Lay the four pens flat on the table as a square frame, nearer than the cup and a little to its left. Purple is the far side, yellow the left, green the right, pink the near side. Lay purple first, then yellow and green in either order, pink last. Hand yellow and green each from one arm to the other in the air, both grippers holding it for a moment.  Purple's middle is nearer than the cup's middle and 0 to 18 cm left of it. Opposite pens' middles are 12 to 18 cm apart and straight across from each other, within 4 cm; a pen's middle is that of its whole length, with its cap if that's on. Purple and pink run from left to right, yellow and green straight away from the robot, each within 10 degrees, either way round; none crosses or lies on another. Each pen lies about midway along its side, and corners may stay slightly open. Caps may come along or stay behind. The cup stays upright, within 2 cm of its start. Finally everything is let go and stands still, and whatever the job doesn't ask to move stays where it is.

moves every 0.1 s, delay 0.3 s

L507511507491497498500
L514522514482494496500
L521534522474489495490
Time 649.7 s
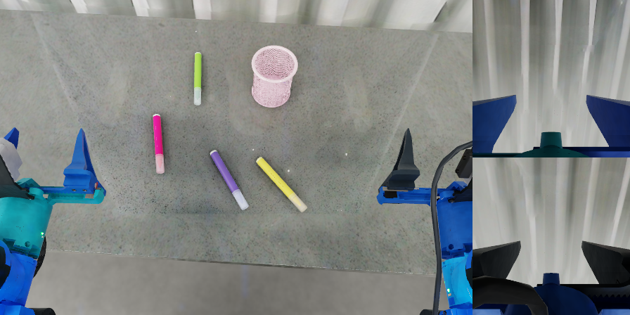C565 R563612311504504600400502503084 L441612310503507600400505503084

L527540528470485493490
L533545529469484492484
L536547527469483491488
L540552521467484491483
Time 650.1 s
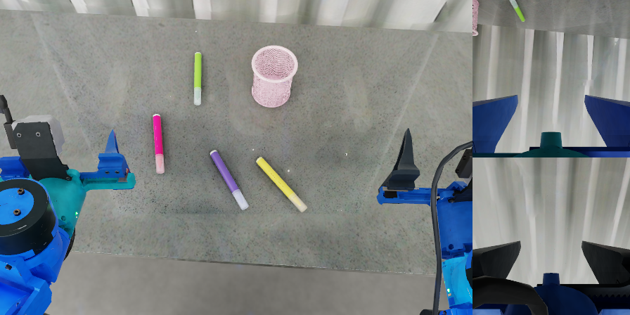C565 R563612311504504600400502503084 L451627317498543590400508494075

L542555516464484491489
L546555509463485491486
L548555503462486492490
L546551494465488494495
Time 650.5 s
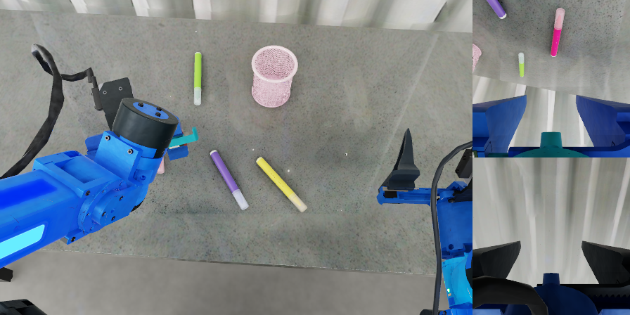C565 R563612311504504600400502503084 L468646328489578562405509472054

L543546489468489495500
L533536487480493498500
L524529486491496500500
L511517491497498502500
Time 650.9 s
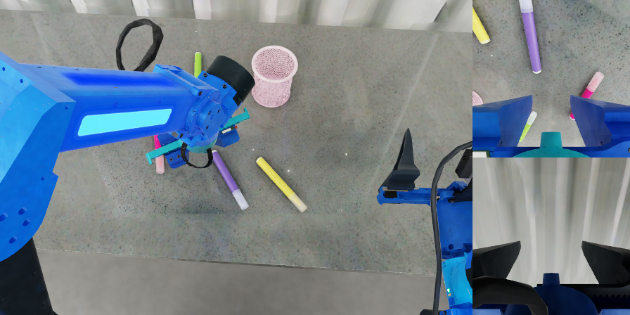C565 R563612311504504600400502503084 L488664330492597522411502455045

L502508497
L497503501
L496503500
L496503500
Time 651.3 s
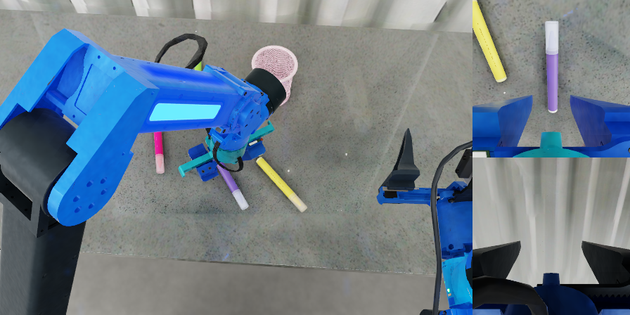C565 R563612311504504600400502503084 L494671326492599514412500453045

L496504499
L496503499
L496502500
L497501500
hold
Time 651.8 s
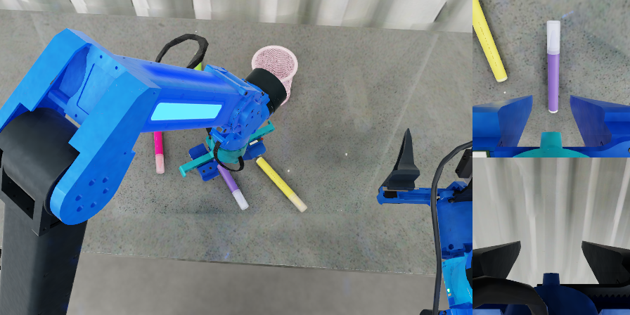C565 R563612311504504600400502503084 L494671326492599514412499452045

hold
hold
L500508498
L501515497
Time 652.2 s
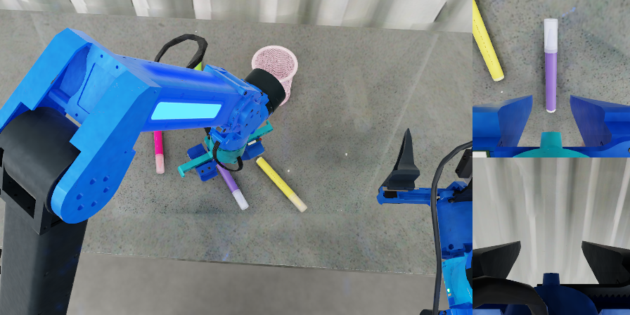C565 R563612311504504600400502503084 L493671326491599513412498452045

L502519498
L503518499
L503514500
L503511501
L503508501501500499460
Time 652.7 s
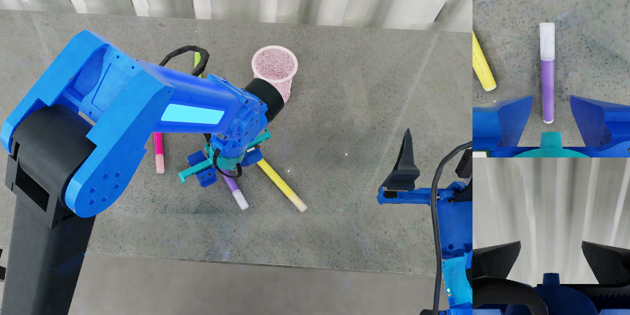C565 R563612311504504600400502503084 L493678325490599513412497452045

L502506500501500499460
L502503500501500499470
L500502499500500500487
L500501499500500500487
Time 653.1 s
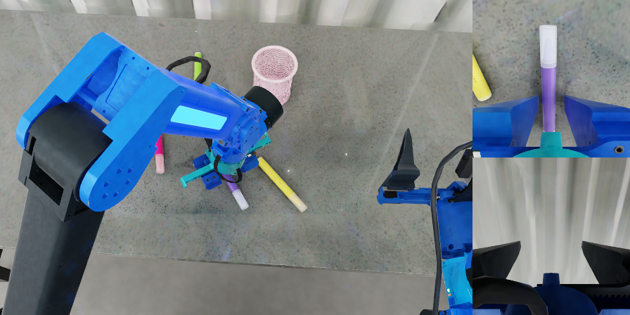C565 R563612311504504600400502503084 L494681326491599514412499452014

L501499499500501500487
L501492499
L500485499
L501487499
L502493500
L501497500
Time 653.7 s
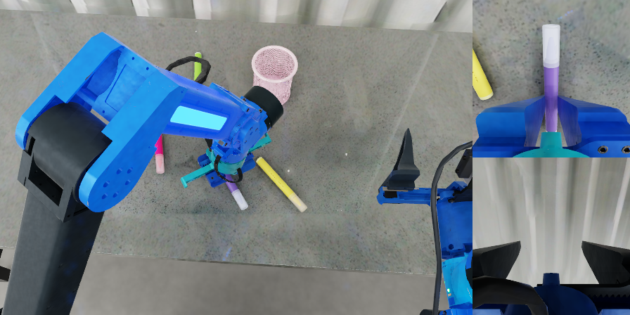C565 R563612311504504600400502503084 L493679325490599513412498452014

L501497500
L501497501
L501498501
hold
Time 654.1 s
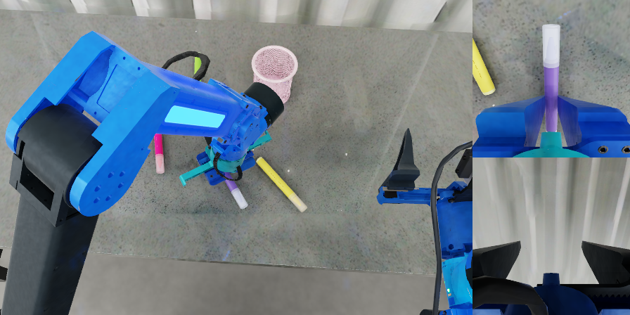C565 R563612311504504600400502503084 L493678325490599513412498452014

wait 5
L496493503500491500490
L491487506500483500490
L483488512500471500490
L478493517500463500490
L481500518500460501490
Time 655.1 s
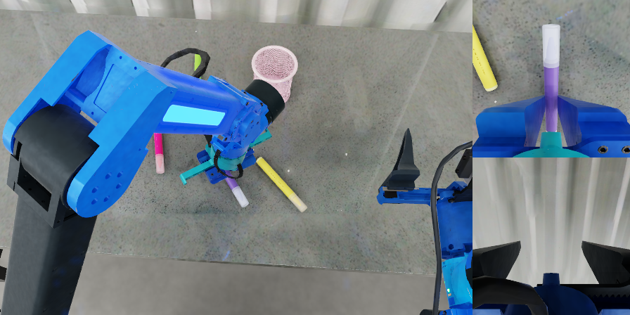C565 R563612311504504600400502503084 L493675326490599513416499445014

L485505517499459501490
L492508516499459501490
L496510517499459501490
L501515512498464501490
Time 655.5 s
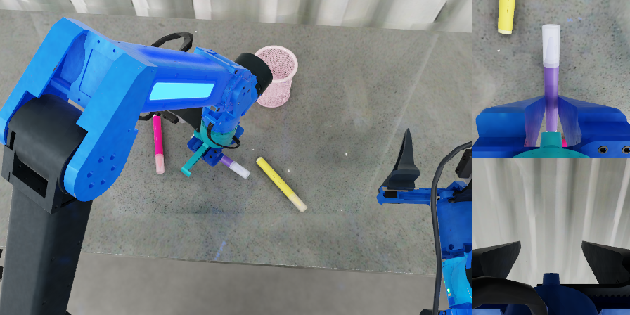C565 R563612311504504600400502503084 L488673335485599508450500413014

L504518508498469501490
L503516501497481500490
L500513498498491500490
L499508497498497500518
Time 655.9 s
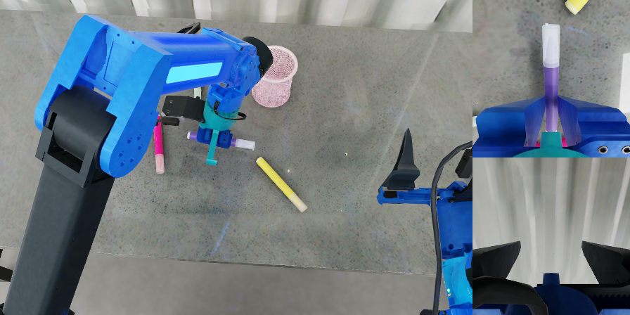C565 R563612311504504600400502503084 L489677342482598502492501400014

L498505498498498500518
L499504498498498500514
L498504497
L497504495
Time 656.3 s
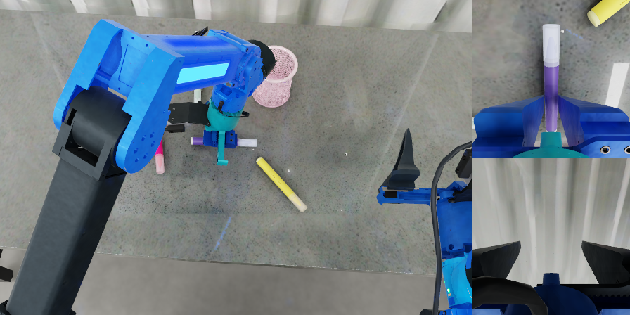C565 R563612311504504600400502503084 L489679342482598500498500400029

L497504496
L498504497
L499502498
hold
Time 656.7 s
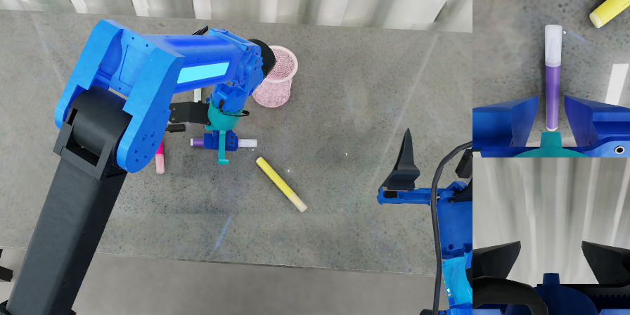C565 R563612311504504600400502503084 L489680342482598499500499400031

hold
hold
R491509502496498499500 L499491499503507497500
R482517504491496497500 L497482499506514494500
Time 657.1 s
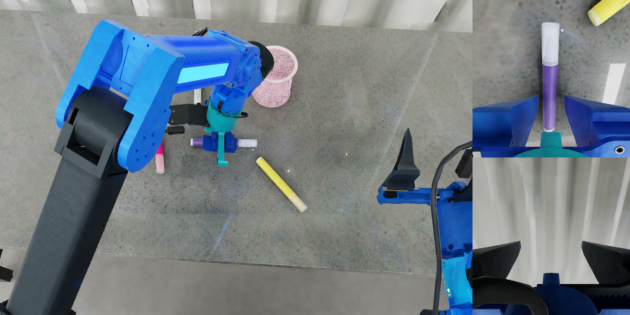C565 R563612311504504600400502503084 L489680341482598498500498400031

R474523507481493493491 L495475501512524489500
R470522509475491491491 L494474502515530486500
R468518509473488490486 L493477501516534485505
R468520509472488490490 L494479502517536485505
R467527508471487489485 L494482502518536485506
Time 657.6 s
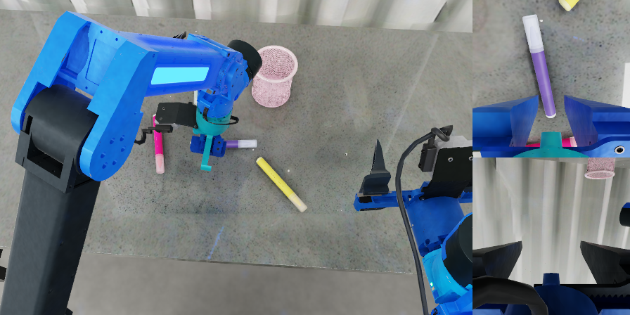C565 R553622313493529595401508490076 L485673338494599510477508403031

R467532507471486490490 L494484501519536484500
R468539507470486490486 L493486500519536484500
R467543507470486490490 L493486500519537485500
R468549507471486491491 L492488499520537485500
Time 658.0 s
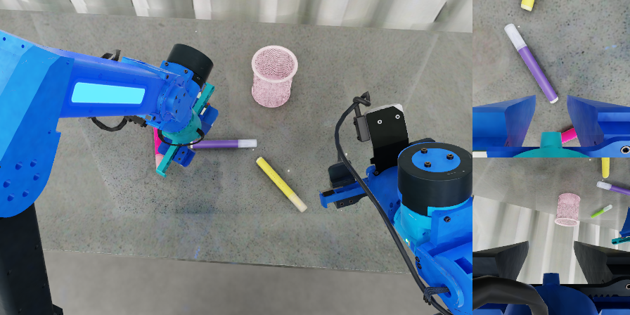C565 R541634315486566574406514469057 L481668335521595524444532423038

R469554507471486491495 L491490496520537484500
R473556506473487492500 L490491494520536485500
R476555505476488493500 L490493493520536485500
R483544503484492495500 L489493491516528489500
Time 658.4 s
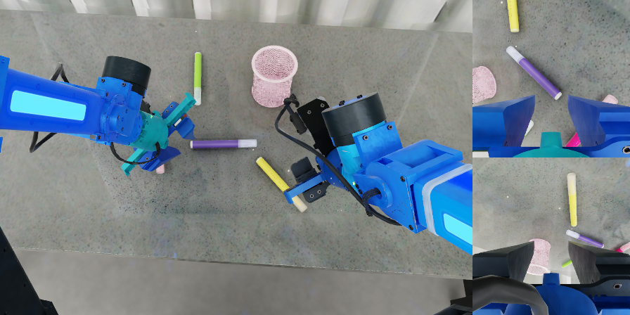C565 R529654317486592537415508448044 L475665333551582525429557459038

R488533502490495497500 L489491490512520492500
R493516503496497499500 L495492495508511495500
R496505503 L500495499505506497500
R497499504 L503496501504503498500
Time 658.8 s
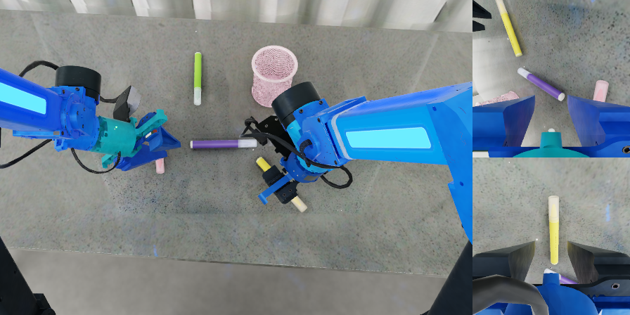C565 R523672318491599512422501438044 L470664329569570517430571492038

R497499504 L503496503504502499500
R497499503 L502496503504502499500
R497500503 L502496503504501499500
R498500502 L502497502503501499500
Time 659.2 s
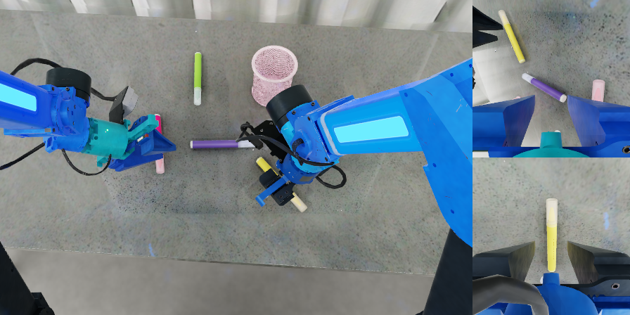C565 R523674318491599511422500437044 L469663328571569516431572496038

L502498502
hold
hold
hold
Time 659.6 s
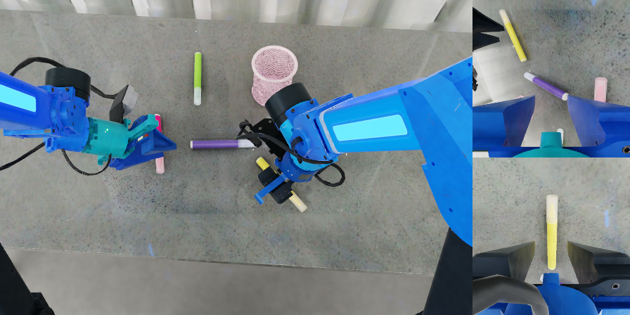C565 R522673319491599512422500437044 L470663329572568517432573499038

hold
R499510500
R499521499
R499521500
R499515502
R498508503502501501460
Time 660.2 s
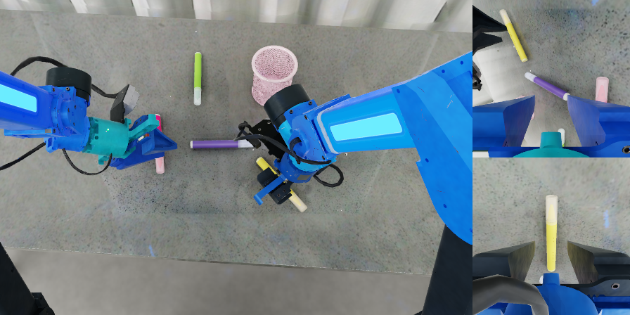C565 R522677318491599510423500436044 L470663329572567517432573499038

R499506501501501501460
R500503501501501501472
R500502500500501500487
R500501500500501500487
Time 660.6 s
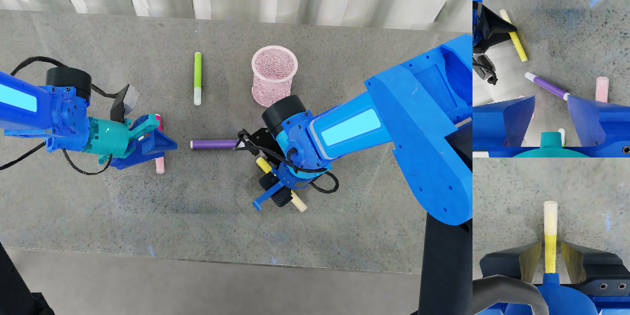C565 R522681318491599511423500436014 L470663329572567517432573499038

R500500500500501500487
R501492500
R501485500
R500488501
R500495501
hold
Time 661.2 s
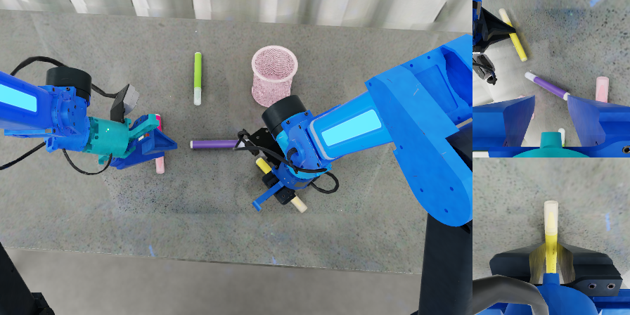C565 R522679318491599511423500436014 L470663329572567517432573499038

hold
hold
hold
R496491500498507507490
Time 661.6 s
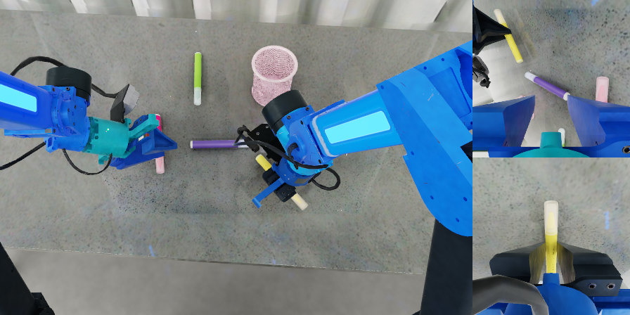C565 R521678318491599511423500437014 L470663329572567517432573499038

R491482500496512514490
R480481499492518523490
R474486497490523527490
R468490497489525531490 L515500502
R465490500489526532490 L530501504
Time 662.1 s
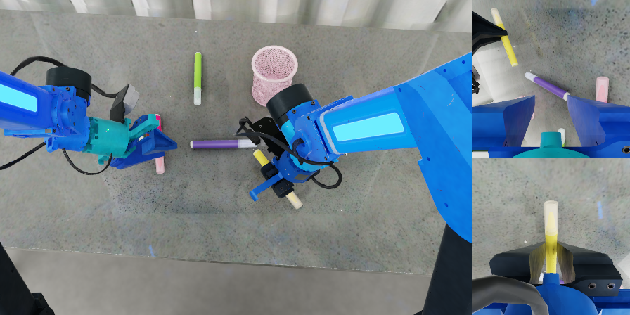C565 R518673318477597509416485447014 L470663329572567517432573499038

R462490503490525532490 L548503505
R461491504490525531490 L557506506
R463490504493520524490 L547509506498498501500
R467488505495514517490 L531510507498497501500
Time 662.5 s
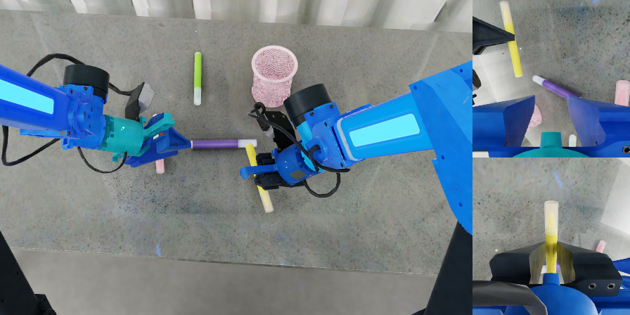C565 R506670317444583509418447481014 L481662330573567516432574502038

R480492505498507509490 L516510507499496501500
R493497503500503504490 L510510504499497501500
L503507504499497501462
L500504503499498502462
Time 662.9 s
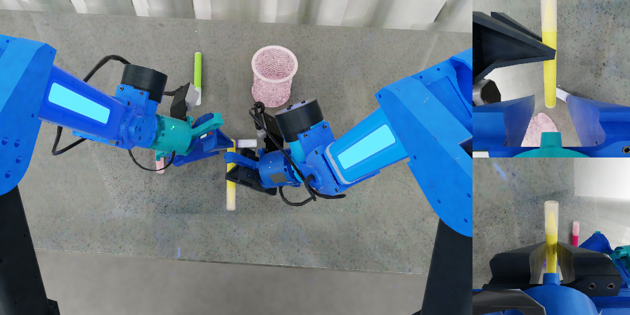C565 R494667318429569515430428501014 L496665331573567515432574501038

L498503502500498502476
L500501500500499500487
L500501501500499500487
L500500501500499500487
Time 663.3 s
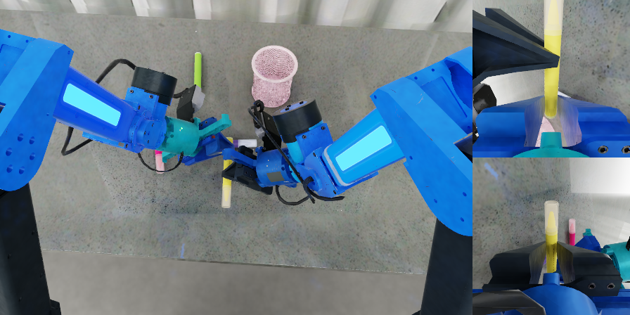C565 R494667318429568516431428502014 L497667331572568516431573500014

hold
hold
hold
hold
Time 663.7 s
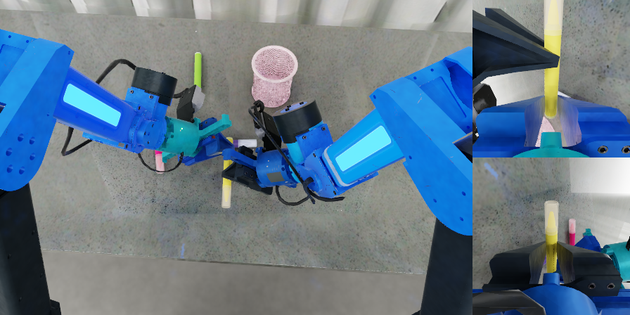C565 R494667318429568516431428502014 L497667331572568516431573500014

R500499500500500500523
R501499500500500500523
R513494500500500500520
R526489502500500500505
R546490510 L487506499500501509490
R560495514 L475511500500501518490
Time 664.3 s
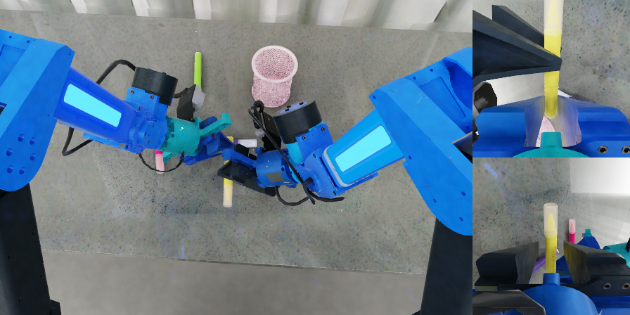C565 R495667317428568516431427501036 L497667332572568517432573499014

R565499517 L463515501499500530490
R563500517 L457517500499500537490
R549500511 L456518498499501541490
R536500505499497500500 L456519496498501542490
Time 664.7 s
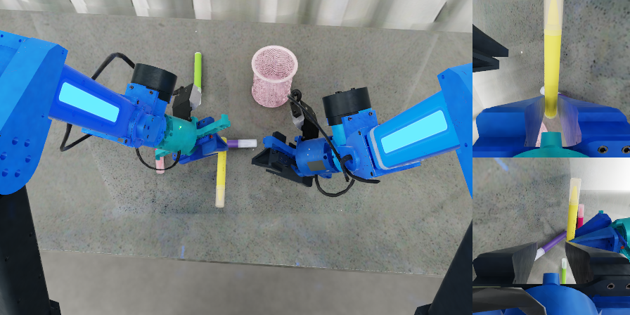C565 R516663324429568518432427503038 L491669333558580517419559499014

R517499500 L463521496498500535490
R506499498 L470523496498500529490
R500499497 L481519497499500517490
L490513498499500508490
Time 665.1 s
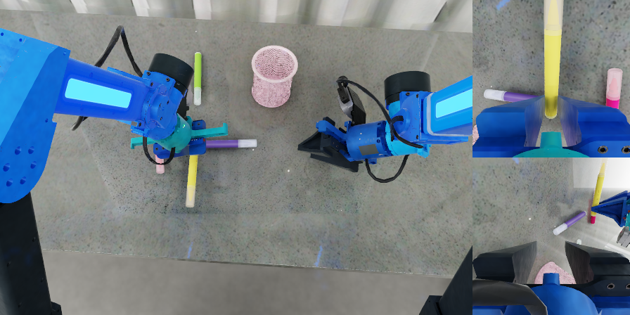C565 R531664329429568517431428502038 L477675333514598517401515500014

L495506499500500502518
L496503499500500501518
L496501499500500501514
L496501499
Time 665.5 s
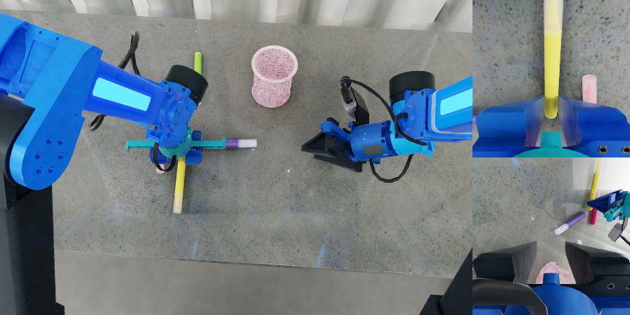C565 R531663328428568516431427501038 L473680333501599516400501500016

L496501499
L496501499
L497501498
L498500499
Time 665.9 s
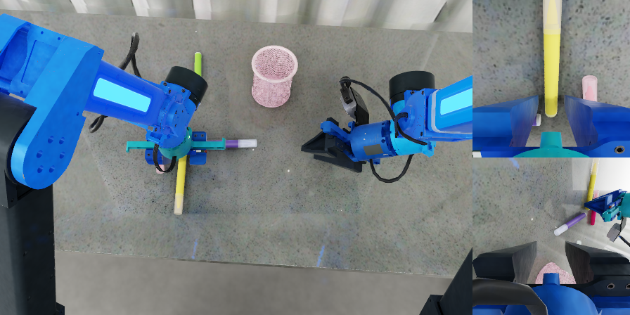C565 R531663328428568516432427501038 L473681333501599516400501501031

hold
hold
hold
hold
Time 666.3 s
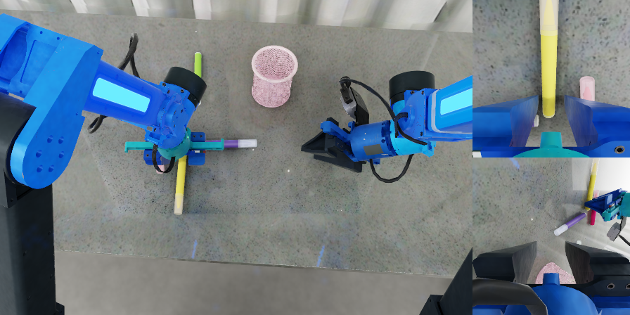C565 R531663328428568516432427501038 L472681332501599516400500500031

L501488506
L501477511
L504474532500499500505
L505478547499498501505
L506488556498498501507
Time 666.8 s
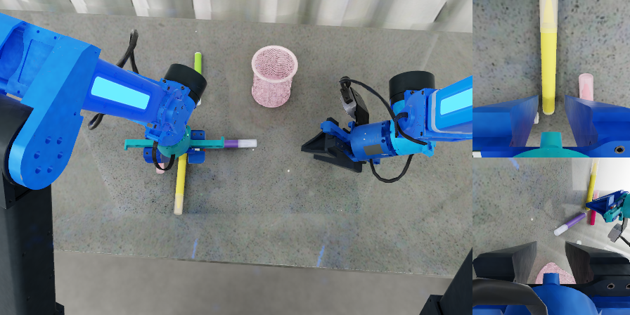C565 R531663328428568516432427501038 L473676335501599517400500500031

L505496556497499501505
L505504555497499501507
L506507554497499501505
L505512539496499501500
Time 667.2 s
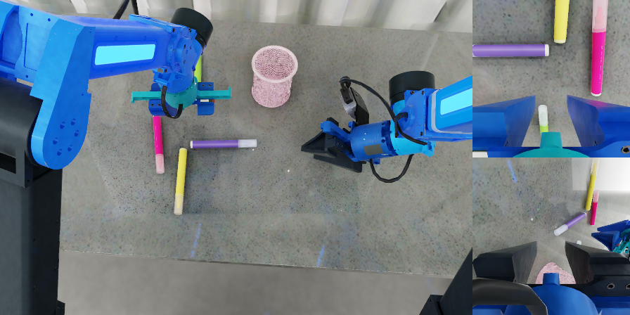C565 R531663328428568516432427501038 L476669358500598518400500498039

L503515524496499501500
L500512508496500500500
L500507499
L500503498
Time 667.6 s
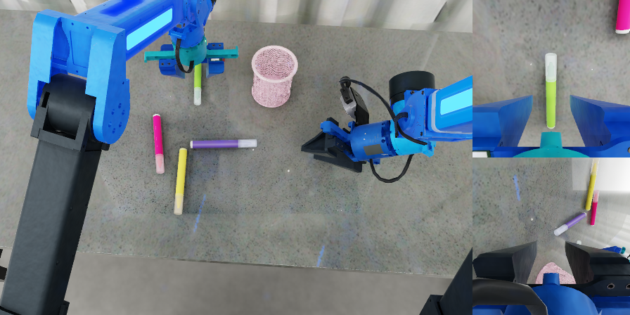C565 R531663328428568516432427501038 L478672377499598517400500496044

L502503499
L502504499
L502504499
L501503499
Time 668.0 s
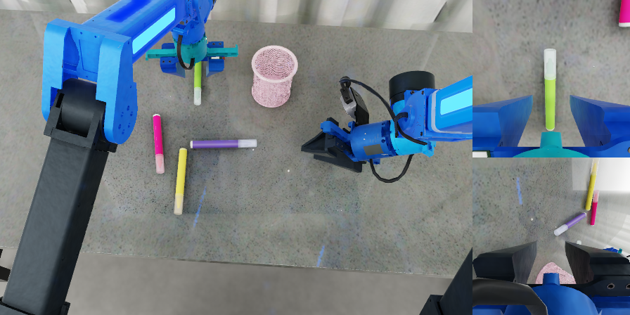C565 R531663328428568516432427501038 L478673377499599516400499496044

L500502499
hold
hold
L500507503
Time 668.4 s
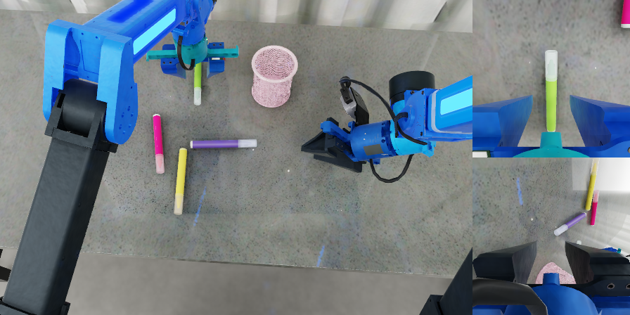C565 R531663328428568516432427501038 L478674377500599515400500497044

L500512507
L499515506
L499514504
L500511502
L500510501
L501507502501500500460
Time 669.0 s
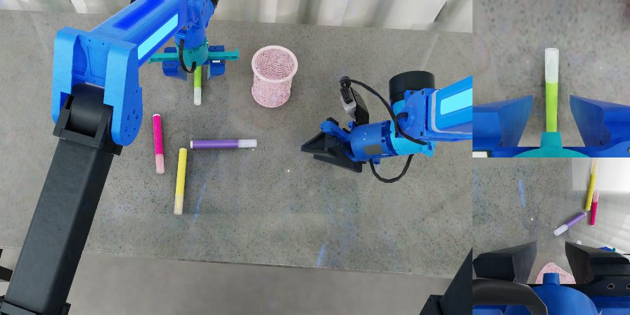C565 R531663328428568516432427501038 L478679379499599514400500496044

L501506501501500500460
L500504500501500500471
L500504499500500500487
L500502499500500500488
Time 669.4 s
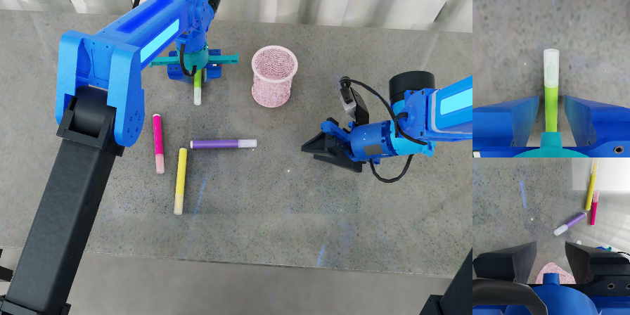C565 R531663328428568516432427501038 L478681380499599516400500496014

L500500499500500500488
L500493499
L500485499
L500487499
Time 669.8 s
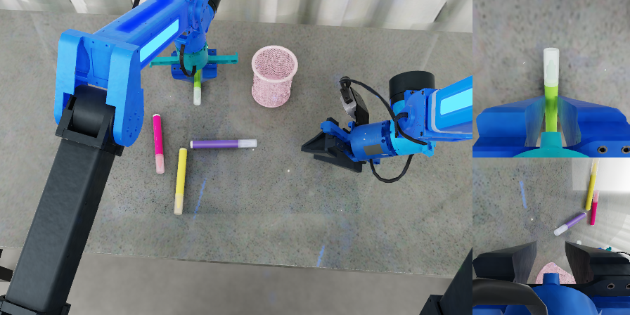C565 R531663328428568516432427501038 L478681380499599516400500496013

L501490502
L501494502
L501496501
L501497500
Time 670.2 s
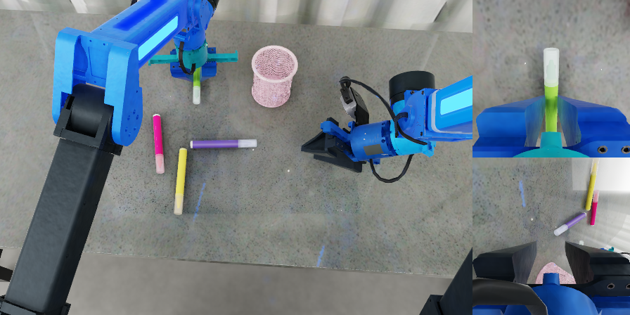C565 R531663328428568516432427501038 L478679379499599515400500497013

L501496501
L501497501
L501497501
L501498501
hold
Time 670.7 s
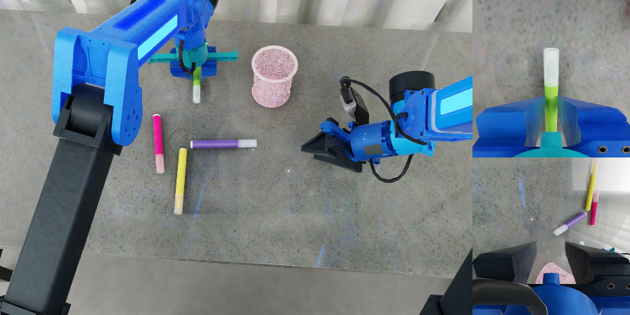C565 R531663328428568516432427501038 L478678379499599515400500497013

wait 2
L503492489500500495490
L506485478500500490490
L515483463502500482490
L519486450503500476490
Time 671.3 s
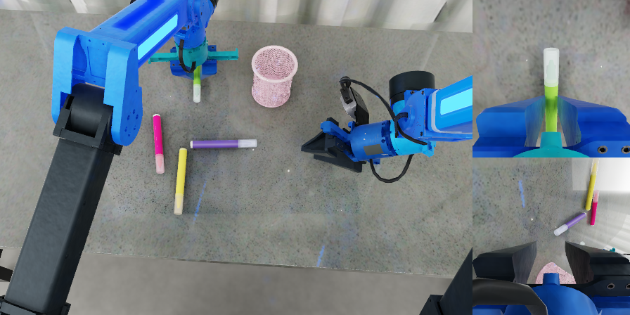C565 R531663328428568516432427501038 L478677377500599514400500497013

R487500502 L524491443503501473490
R475501504 L528492444504501471490
R457501505 L531492444504500470490
R447501507 L533492443503501469490
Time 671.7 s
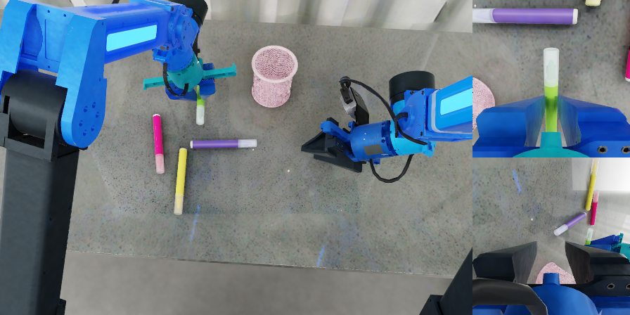C565 R530663328428567516432427501038 L483671356526596514404526497013

R445503507 L535491445504501470490
R451505508500503499500 L535489447504501471490
R466506509500504499500 L529488460504500481490
R477506508500503500500 L521488472503500489490
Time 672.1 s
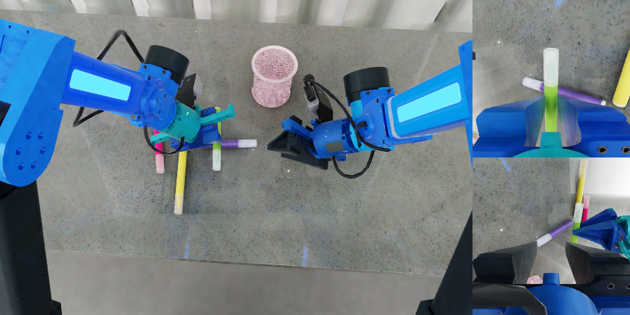C565 R511664329428568514432427499038 L494670331558580515419559497013

R487506506 L511492489503499495490
R491506506 L504497497
R496503505502502499462 L501498501
R498501503502501499462
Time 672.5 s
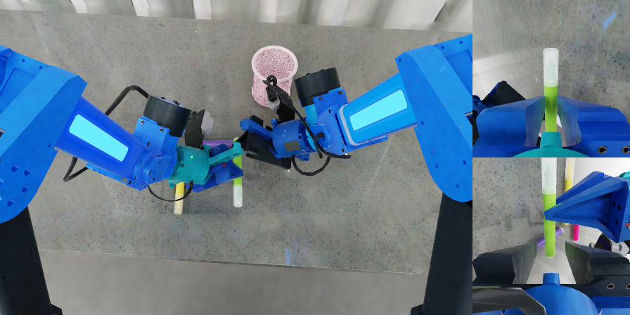C565 R500666330428568514432427501038 L502667318571569516431572499013

R500501503501501499477
R499499502501501500487
R499499502501501500487
R499499502501501500487
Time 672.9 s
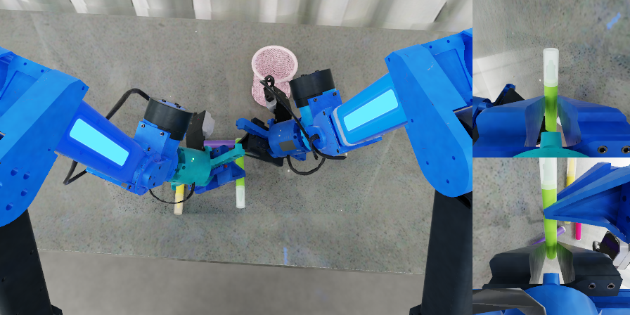C565 R499667331429568515431428502014 L502667319571568517431572498013

R500499502
R500499502
R500499502
R500499502
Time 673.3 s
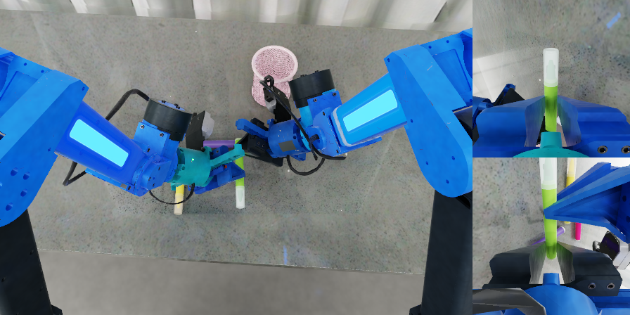C565 R499667331429568515431428501014 L502667319571568518431572498013

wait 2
L500499499500501500524
L500499499500501500524
L488497502496501505517
R500501498 L474495505493500512500
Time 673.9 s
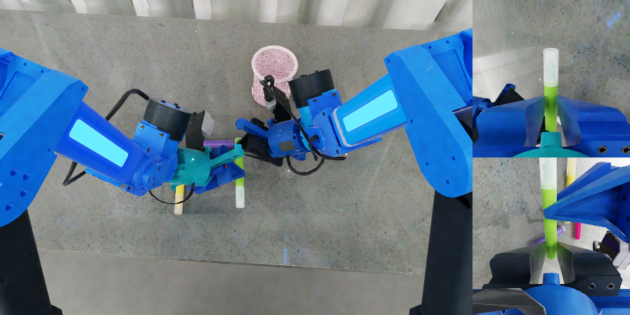C565 R499667332429568516431428502014 L502667319571568518431572499018

R507507498500499490490 L457499515488499521500
R514512499499499481490 L445506521484500529500
R520516499499499470490 L437513524481501534506
R524517497499499464490 L435518521479502535506
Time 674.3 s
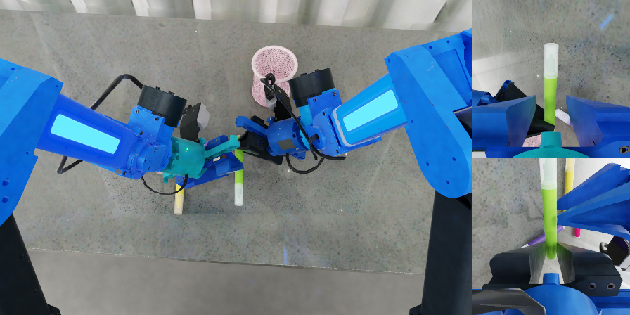C565 R499667332431570517429429502014 L496663323564576513424565496035

R526518496499499461490 L437520520479502534506
R528519496499500460490 L439519520479501533500
R525522496498500465490 L452517513483501526500
R522524495498500470490 L463516505487501519500
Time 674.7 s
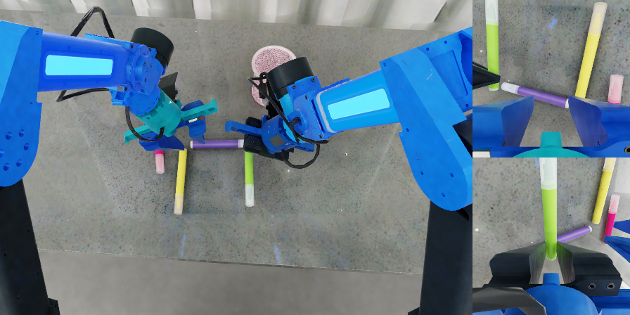C565 R506672333464592517407463500014 L475668336529596494405528487042

R516519496498501482490 L479509498492500511500
R510513496499501492490 L489504496496500506500
R506507498499501497518 L494500496497499503500
R504504499499501498518 L495500497498499502500
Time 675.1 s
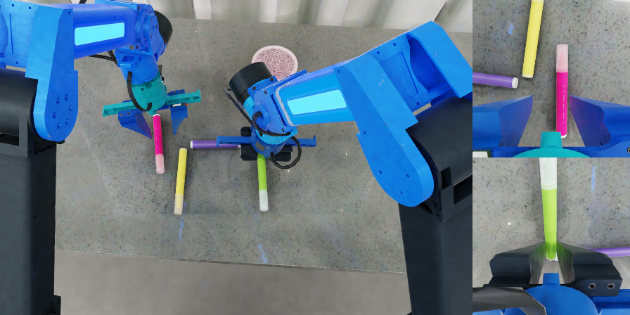C565 R512679333499599516400499499014 L462674342506598480401503486043

R504503498499501498513 L495501497498499502500
R505502498 L495502496498499502500
R505503498 L495501497
R505503498 L497500498
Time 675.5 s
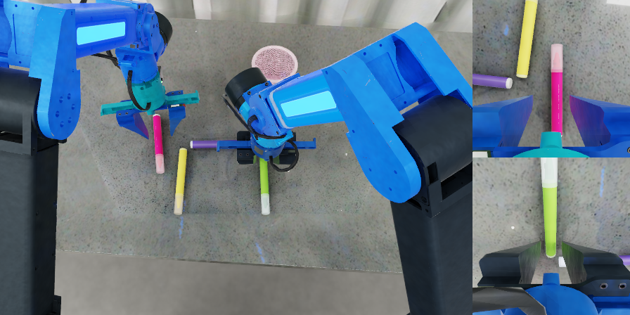C565 R512680333499599516400500499030 L462674342505598480401502486043

R504502498 L498500499
R502501498
R501501499
hold
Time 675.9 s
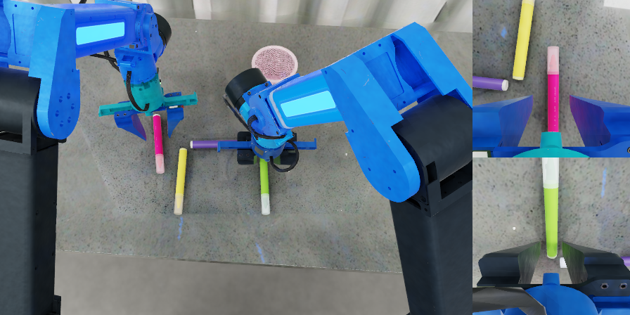C565 R513681332501599516400501500030 L461674341503598478401500485043

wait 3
R502486500 L500509500
R504471499 L500519500
R519455499501500501505 L500520501
R533449497500499500505 L500515501
R552464494499499500506 L500509502501500500460
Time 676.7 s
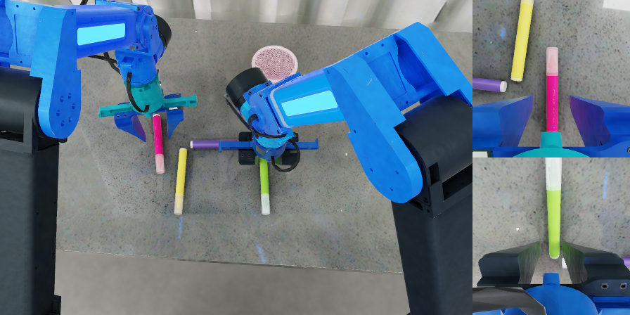C565 R514676332501599515400501500030 L461677340503597477401500485043

R562482490 L500506502501500500460
R565500490499498500505 L500503501500500500471
R563508494500497501500 L500503501500500500487
R548507498501496502500 L500502500500500500487
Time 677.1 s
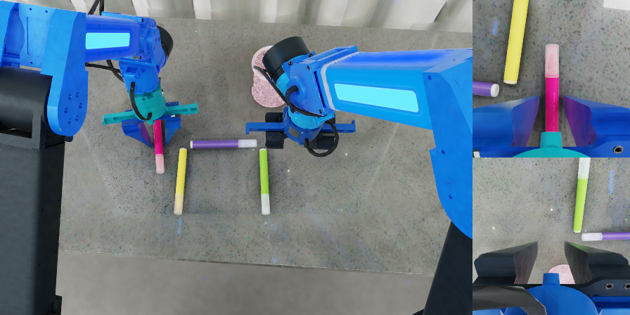C565 R532662330502599515400501502037 L461681341503597477401500485014

R533501500502496502500 L500500500501500500487
R513497502503496502500 L500493500
R502497502502497502500 L500486500
R497498503501498502500 L500487501
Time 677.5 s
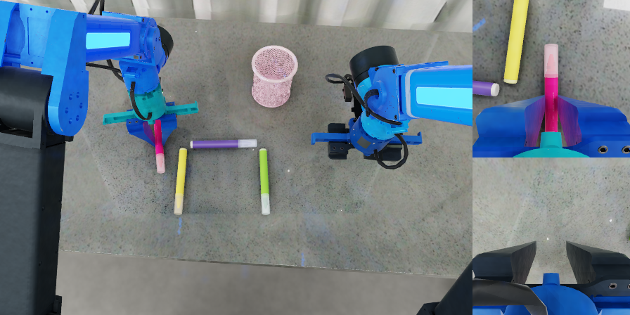C565 R554665327502599514400502503040 L461681341503597477401500485014

R497498503 L501492501
R497498502 L501497501
R497499501 L501498501
R498499501 L501498501
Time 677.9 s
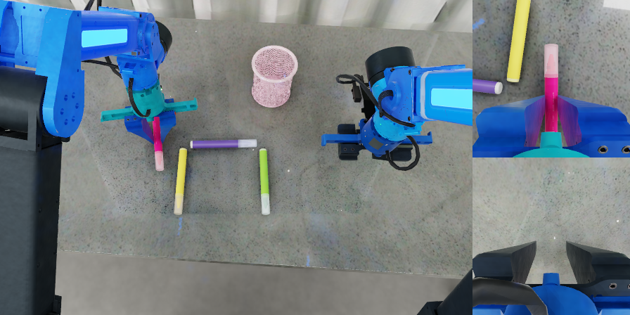C565 R555664328501599515400501501040 L461678341503597478401500485014

L501498501
R499499502 L501498501
hold
hold
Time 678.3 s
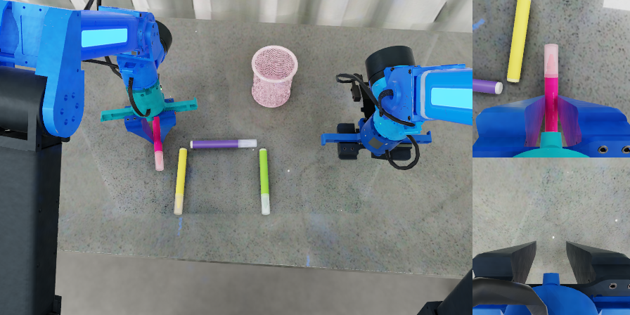C565 R554664328500599515400500500040 L461678341503597478401500485014

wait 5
L503493490500494500490
L507486481500487500490
L517484465500476500490
L524487453500468499490
L530491448500463499490
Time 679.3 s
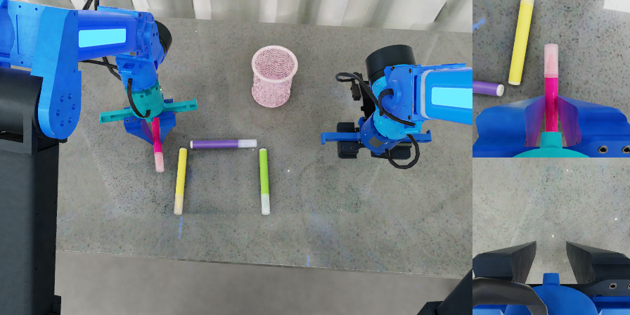C565 R554664328500599515400500500040 L461674337503597478402498479014

L532495452501461499490
L533499459502460500490
L533502464502460500490
L533506471501459500490
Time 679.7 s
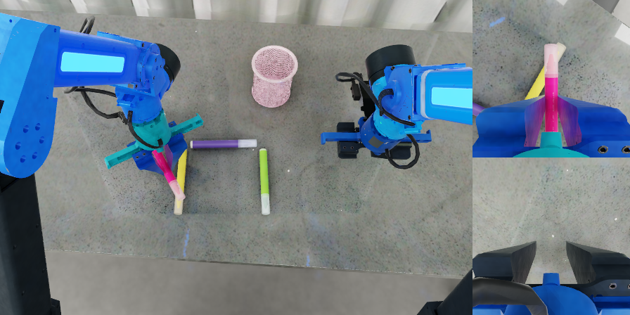C565 R554664328500599515400500500040 L471670317511597481419498441014

L533509475501459499490
L532513484501459499490
L531517491501460499490
L523519499501468500490
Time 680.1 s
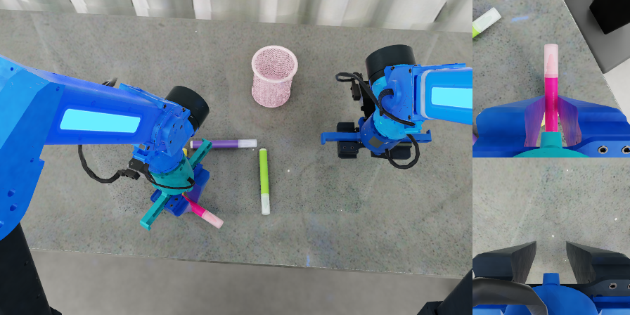C565 R554664328500599515400500500040 L483671303517598489456498410014

L515519503500475501490
L507515504501486501490
L503512503501494500490
L500507502501498500518
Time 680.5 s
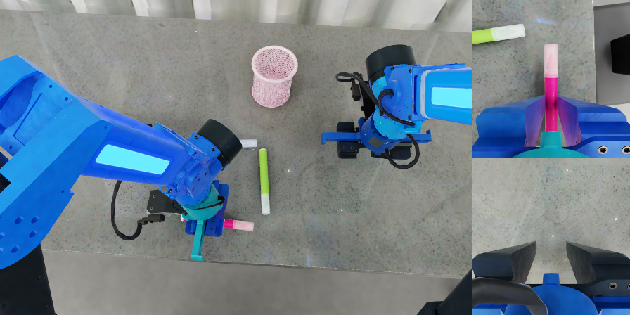C565 R554664328500599515400500500040 L493678300520598497494498400014

L498503500500499501518
L497501500500500501514
L497502499
L497502499
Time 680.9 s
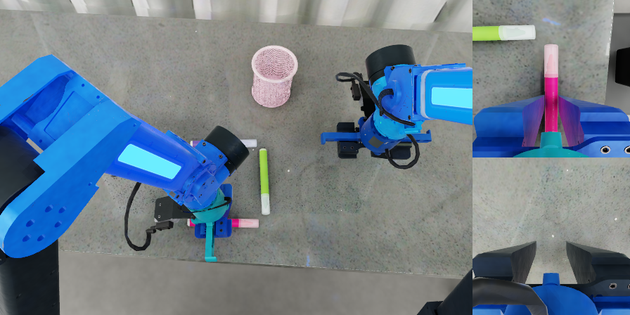C565 R554664328500599515400500500040 L494680301521598499499499400029

L497502499
L497502499
L497502499
L498501499
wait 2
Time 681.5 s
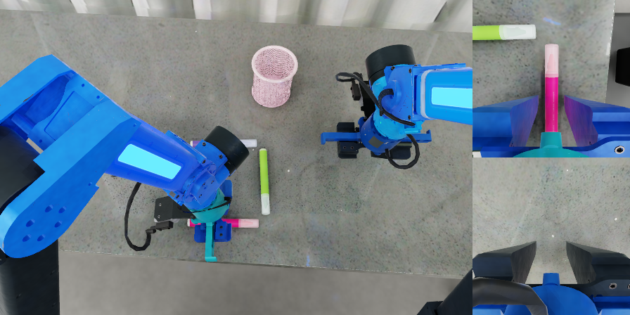C565 R554664328500599515400500500040 L494680301520598499499499400031

hold
L495487500
L491473500
L471465501500500500511
L452465501499500500511
L436475500498500501516
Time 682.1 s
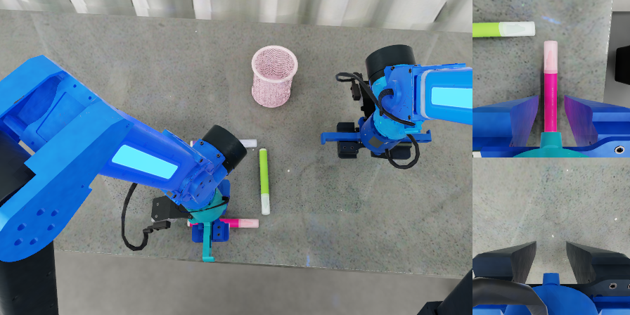C565 R554664328500599515400500500040 L492676301520598499499500400031

L434485499499502500511
L433493499499503500514
L435495502500504499509
L450494502500504499505
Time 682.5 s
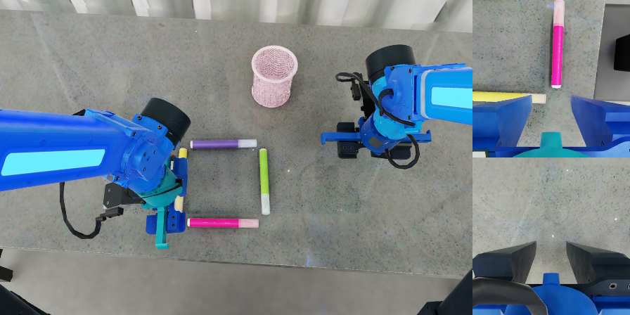C565 R554664328500599515400500500040 L470666303519598500503499400051

L464492501500504499500
L484493502501504498500
L496496502501503499500
L502497502
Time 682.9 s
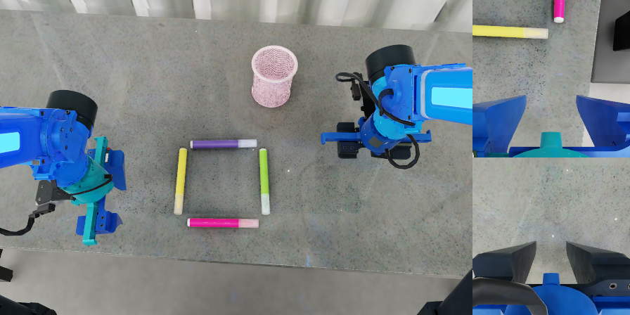C565 R554664328500599515400500500040 L449664303520598498502498400060

L502497503
L502498502
L502498502
L502498502
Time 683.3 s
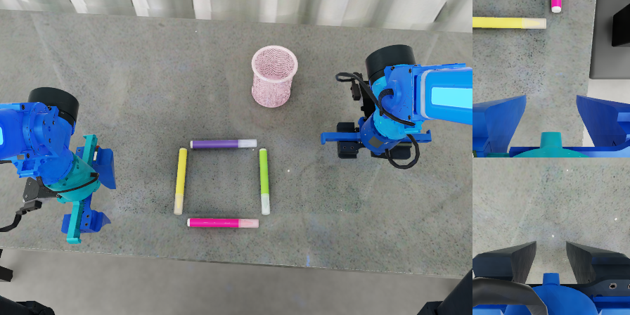C565 R554664328500599515400500500040 L447663303520598498500498400060

L501499502
hold
hold
hold
hold
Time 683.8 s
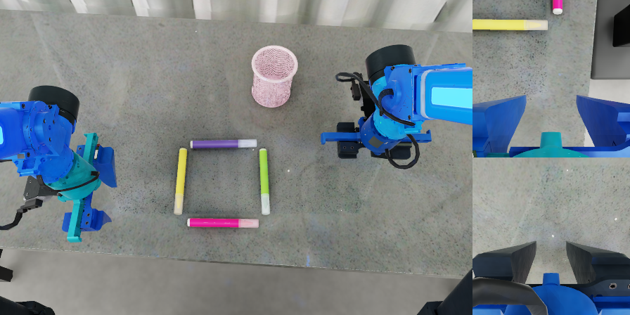C565 R554664328500599515400500500040 L447663304520598499499499400060

hold
hold
hold
hold
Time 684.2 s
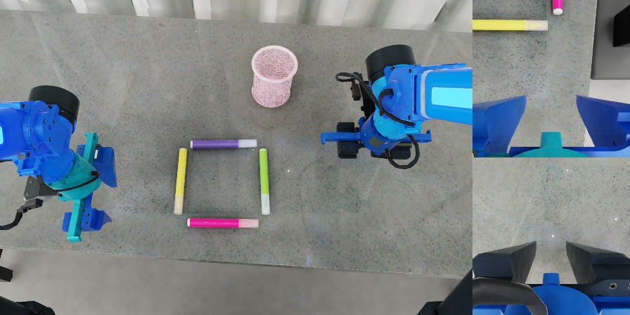C565 R554664328500599515400500500040 L447663304521598499499499400060

hold
hold
hold
hold
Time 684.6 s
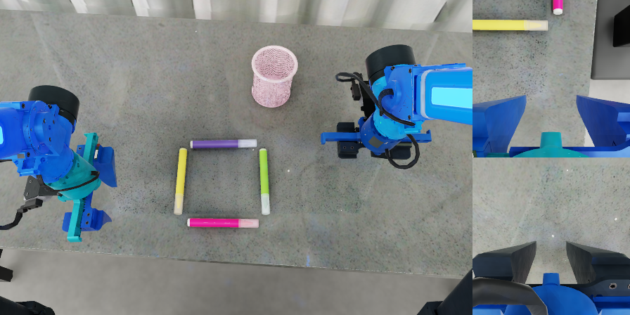C565 R554664328500599515400500500040 L447663304521598499499499400060

hold
hold
hold
hold
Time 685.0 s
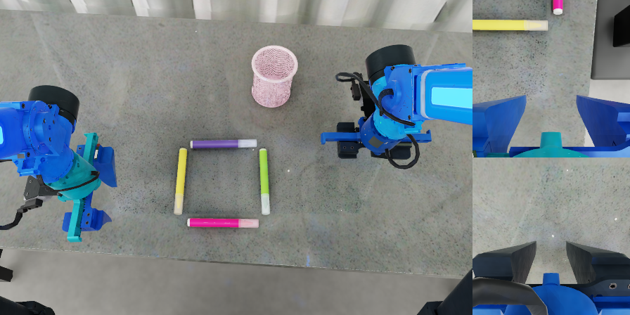C565 R554664328500599515400500500040 L447663304521598499499499400060

done
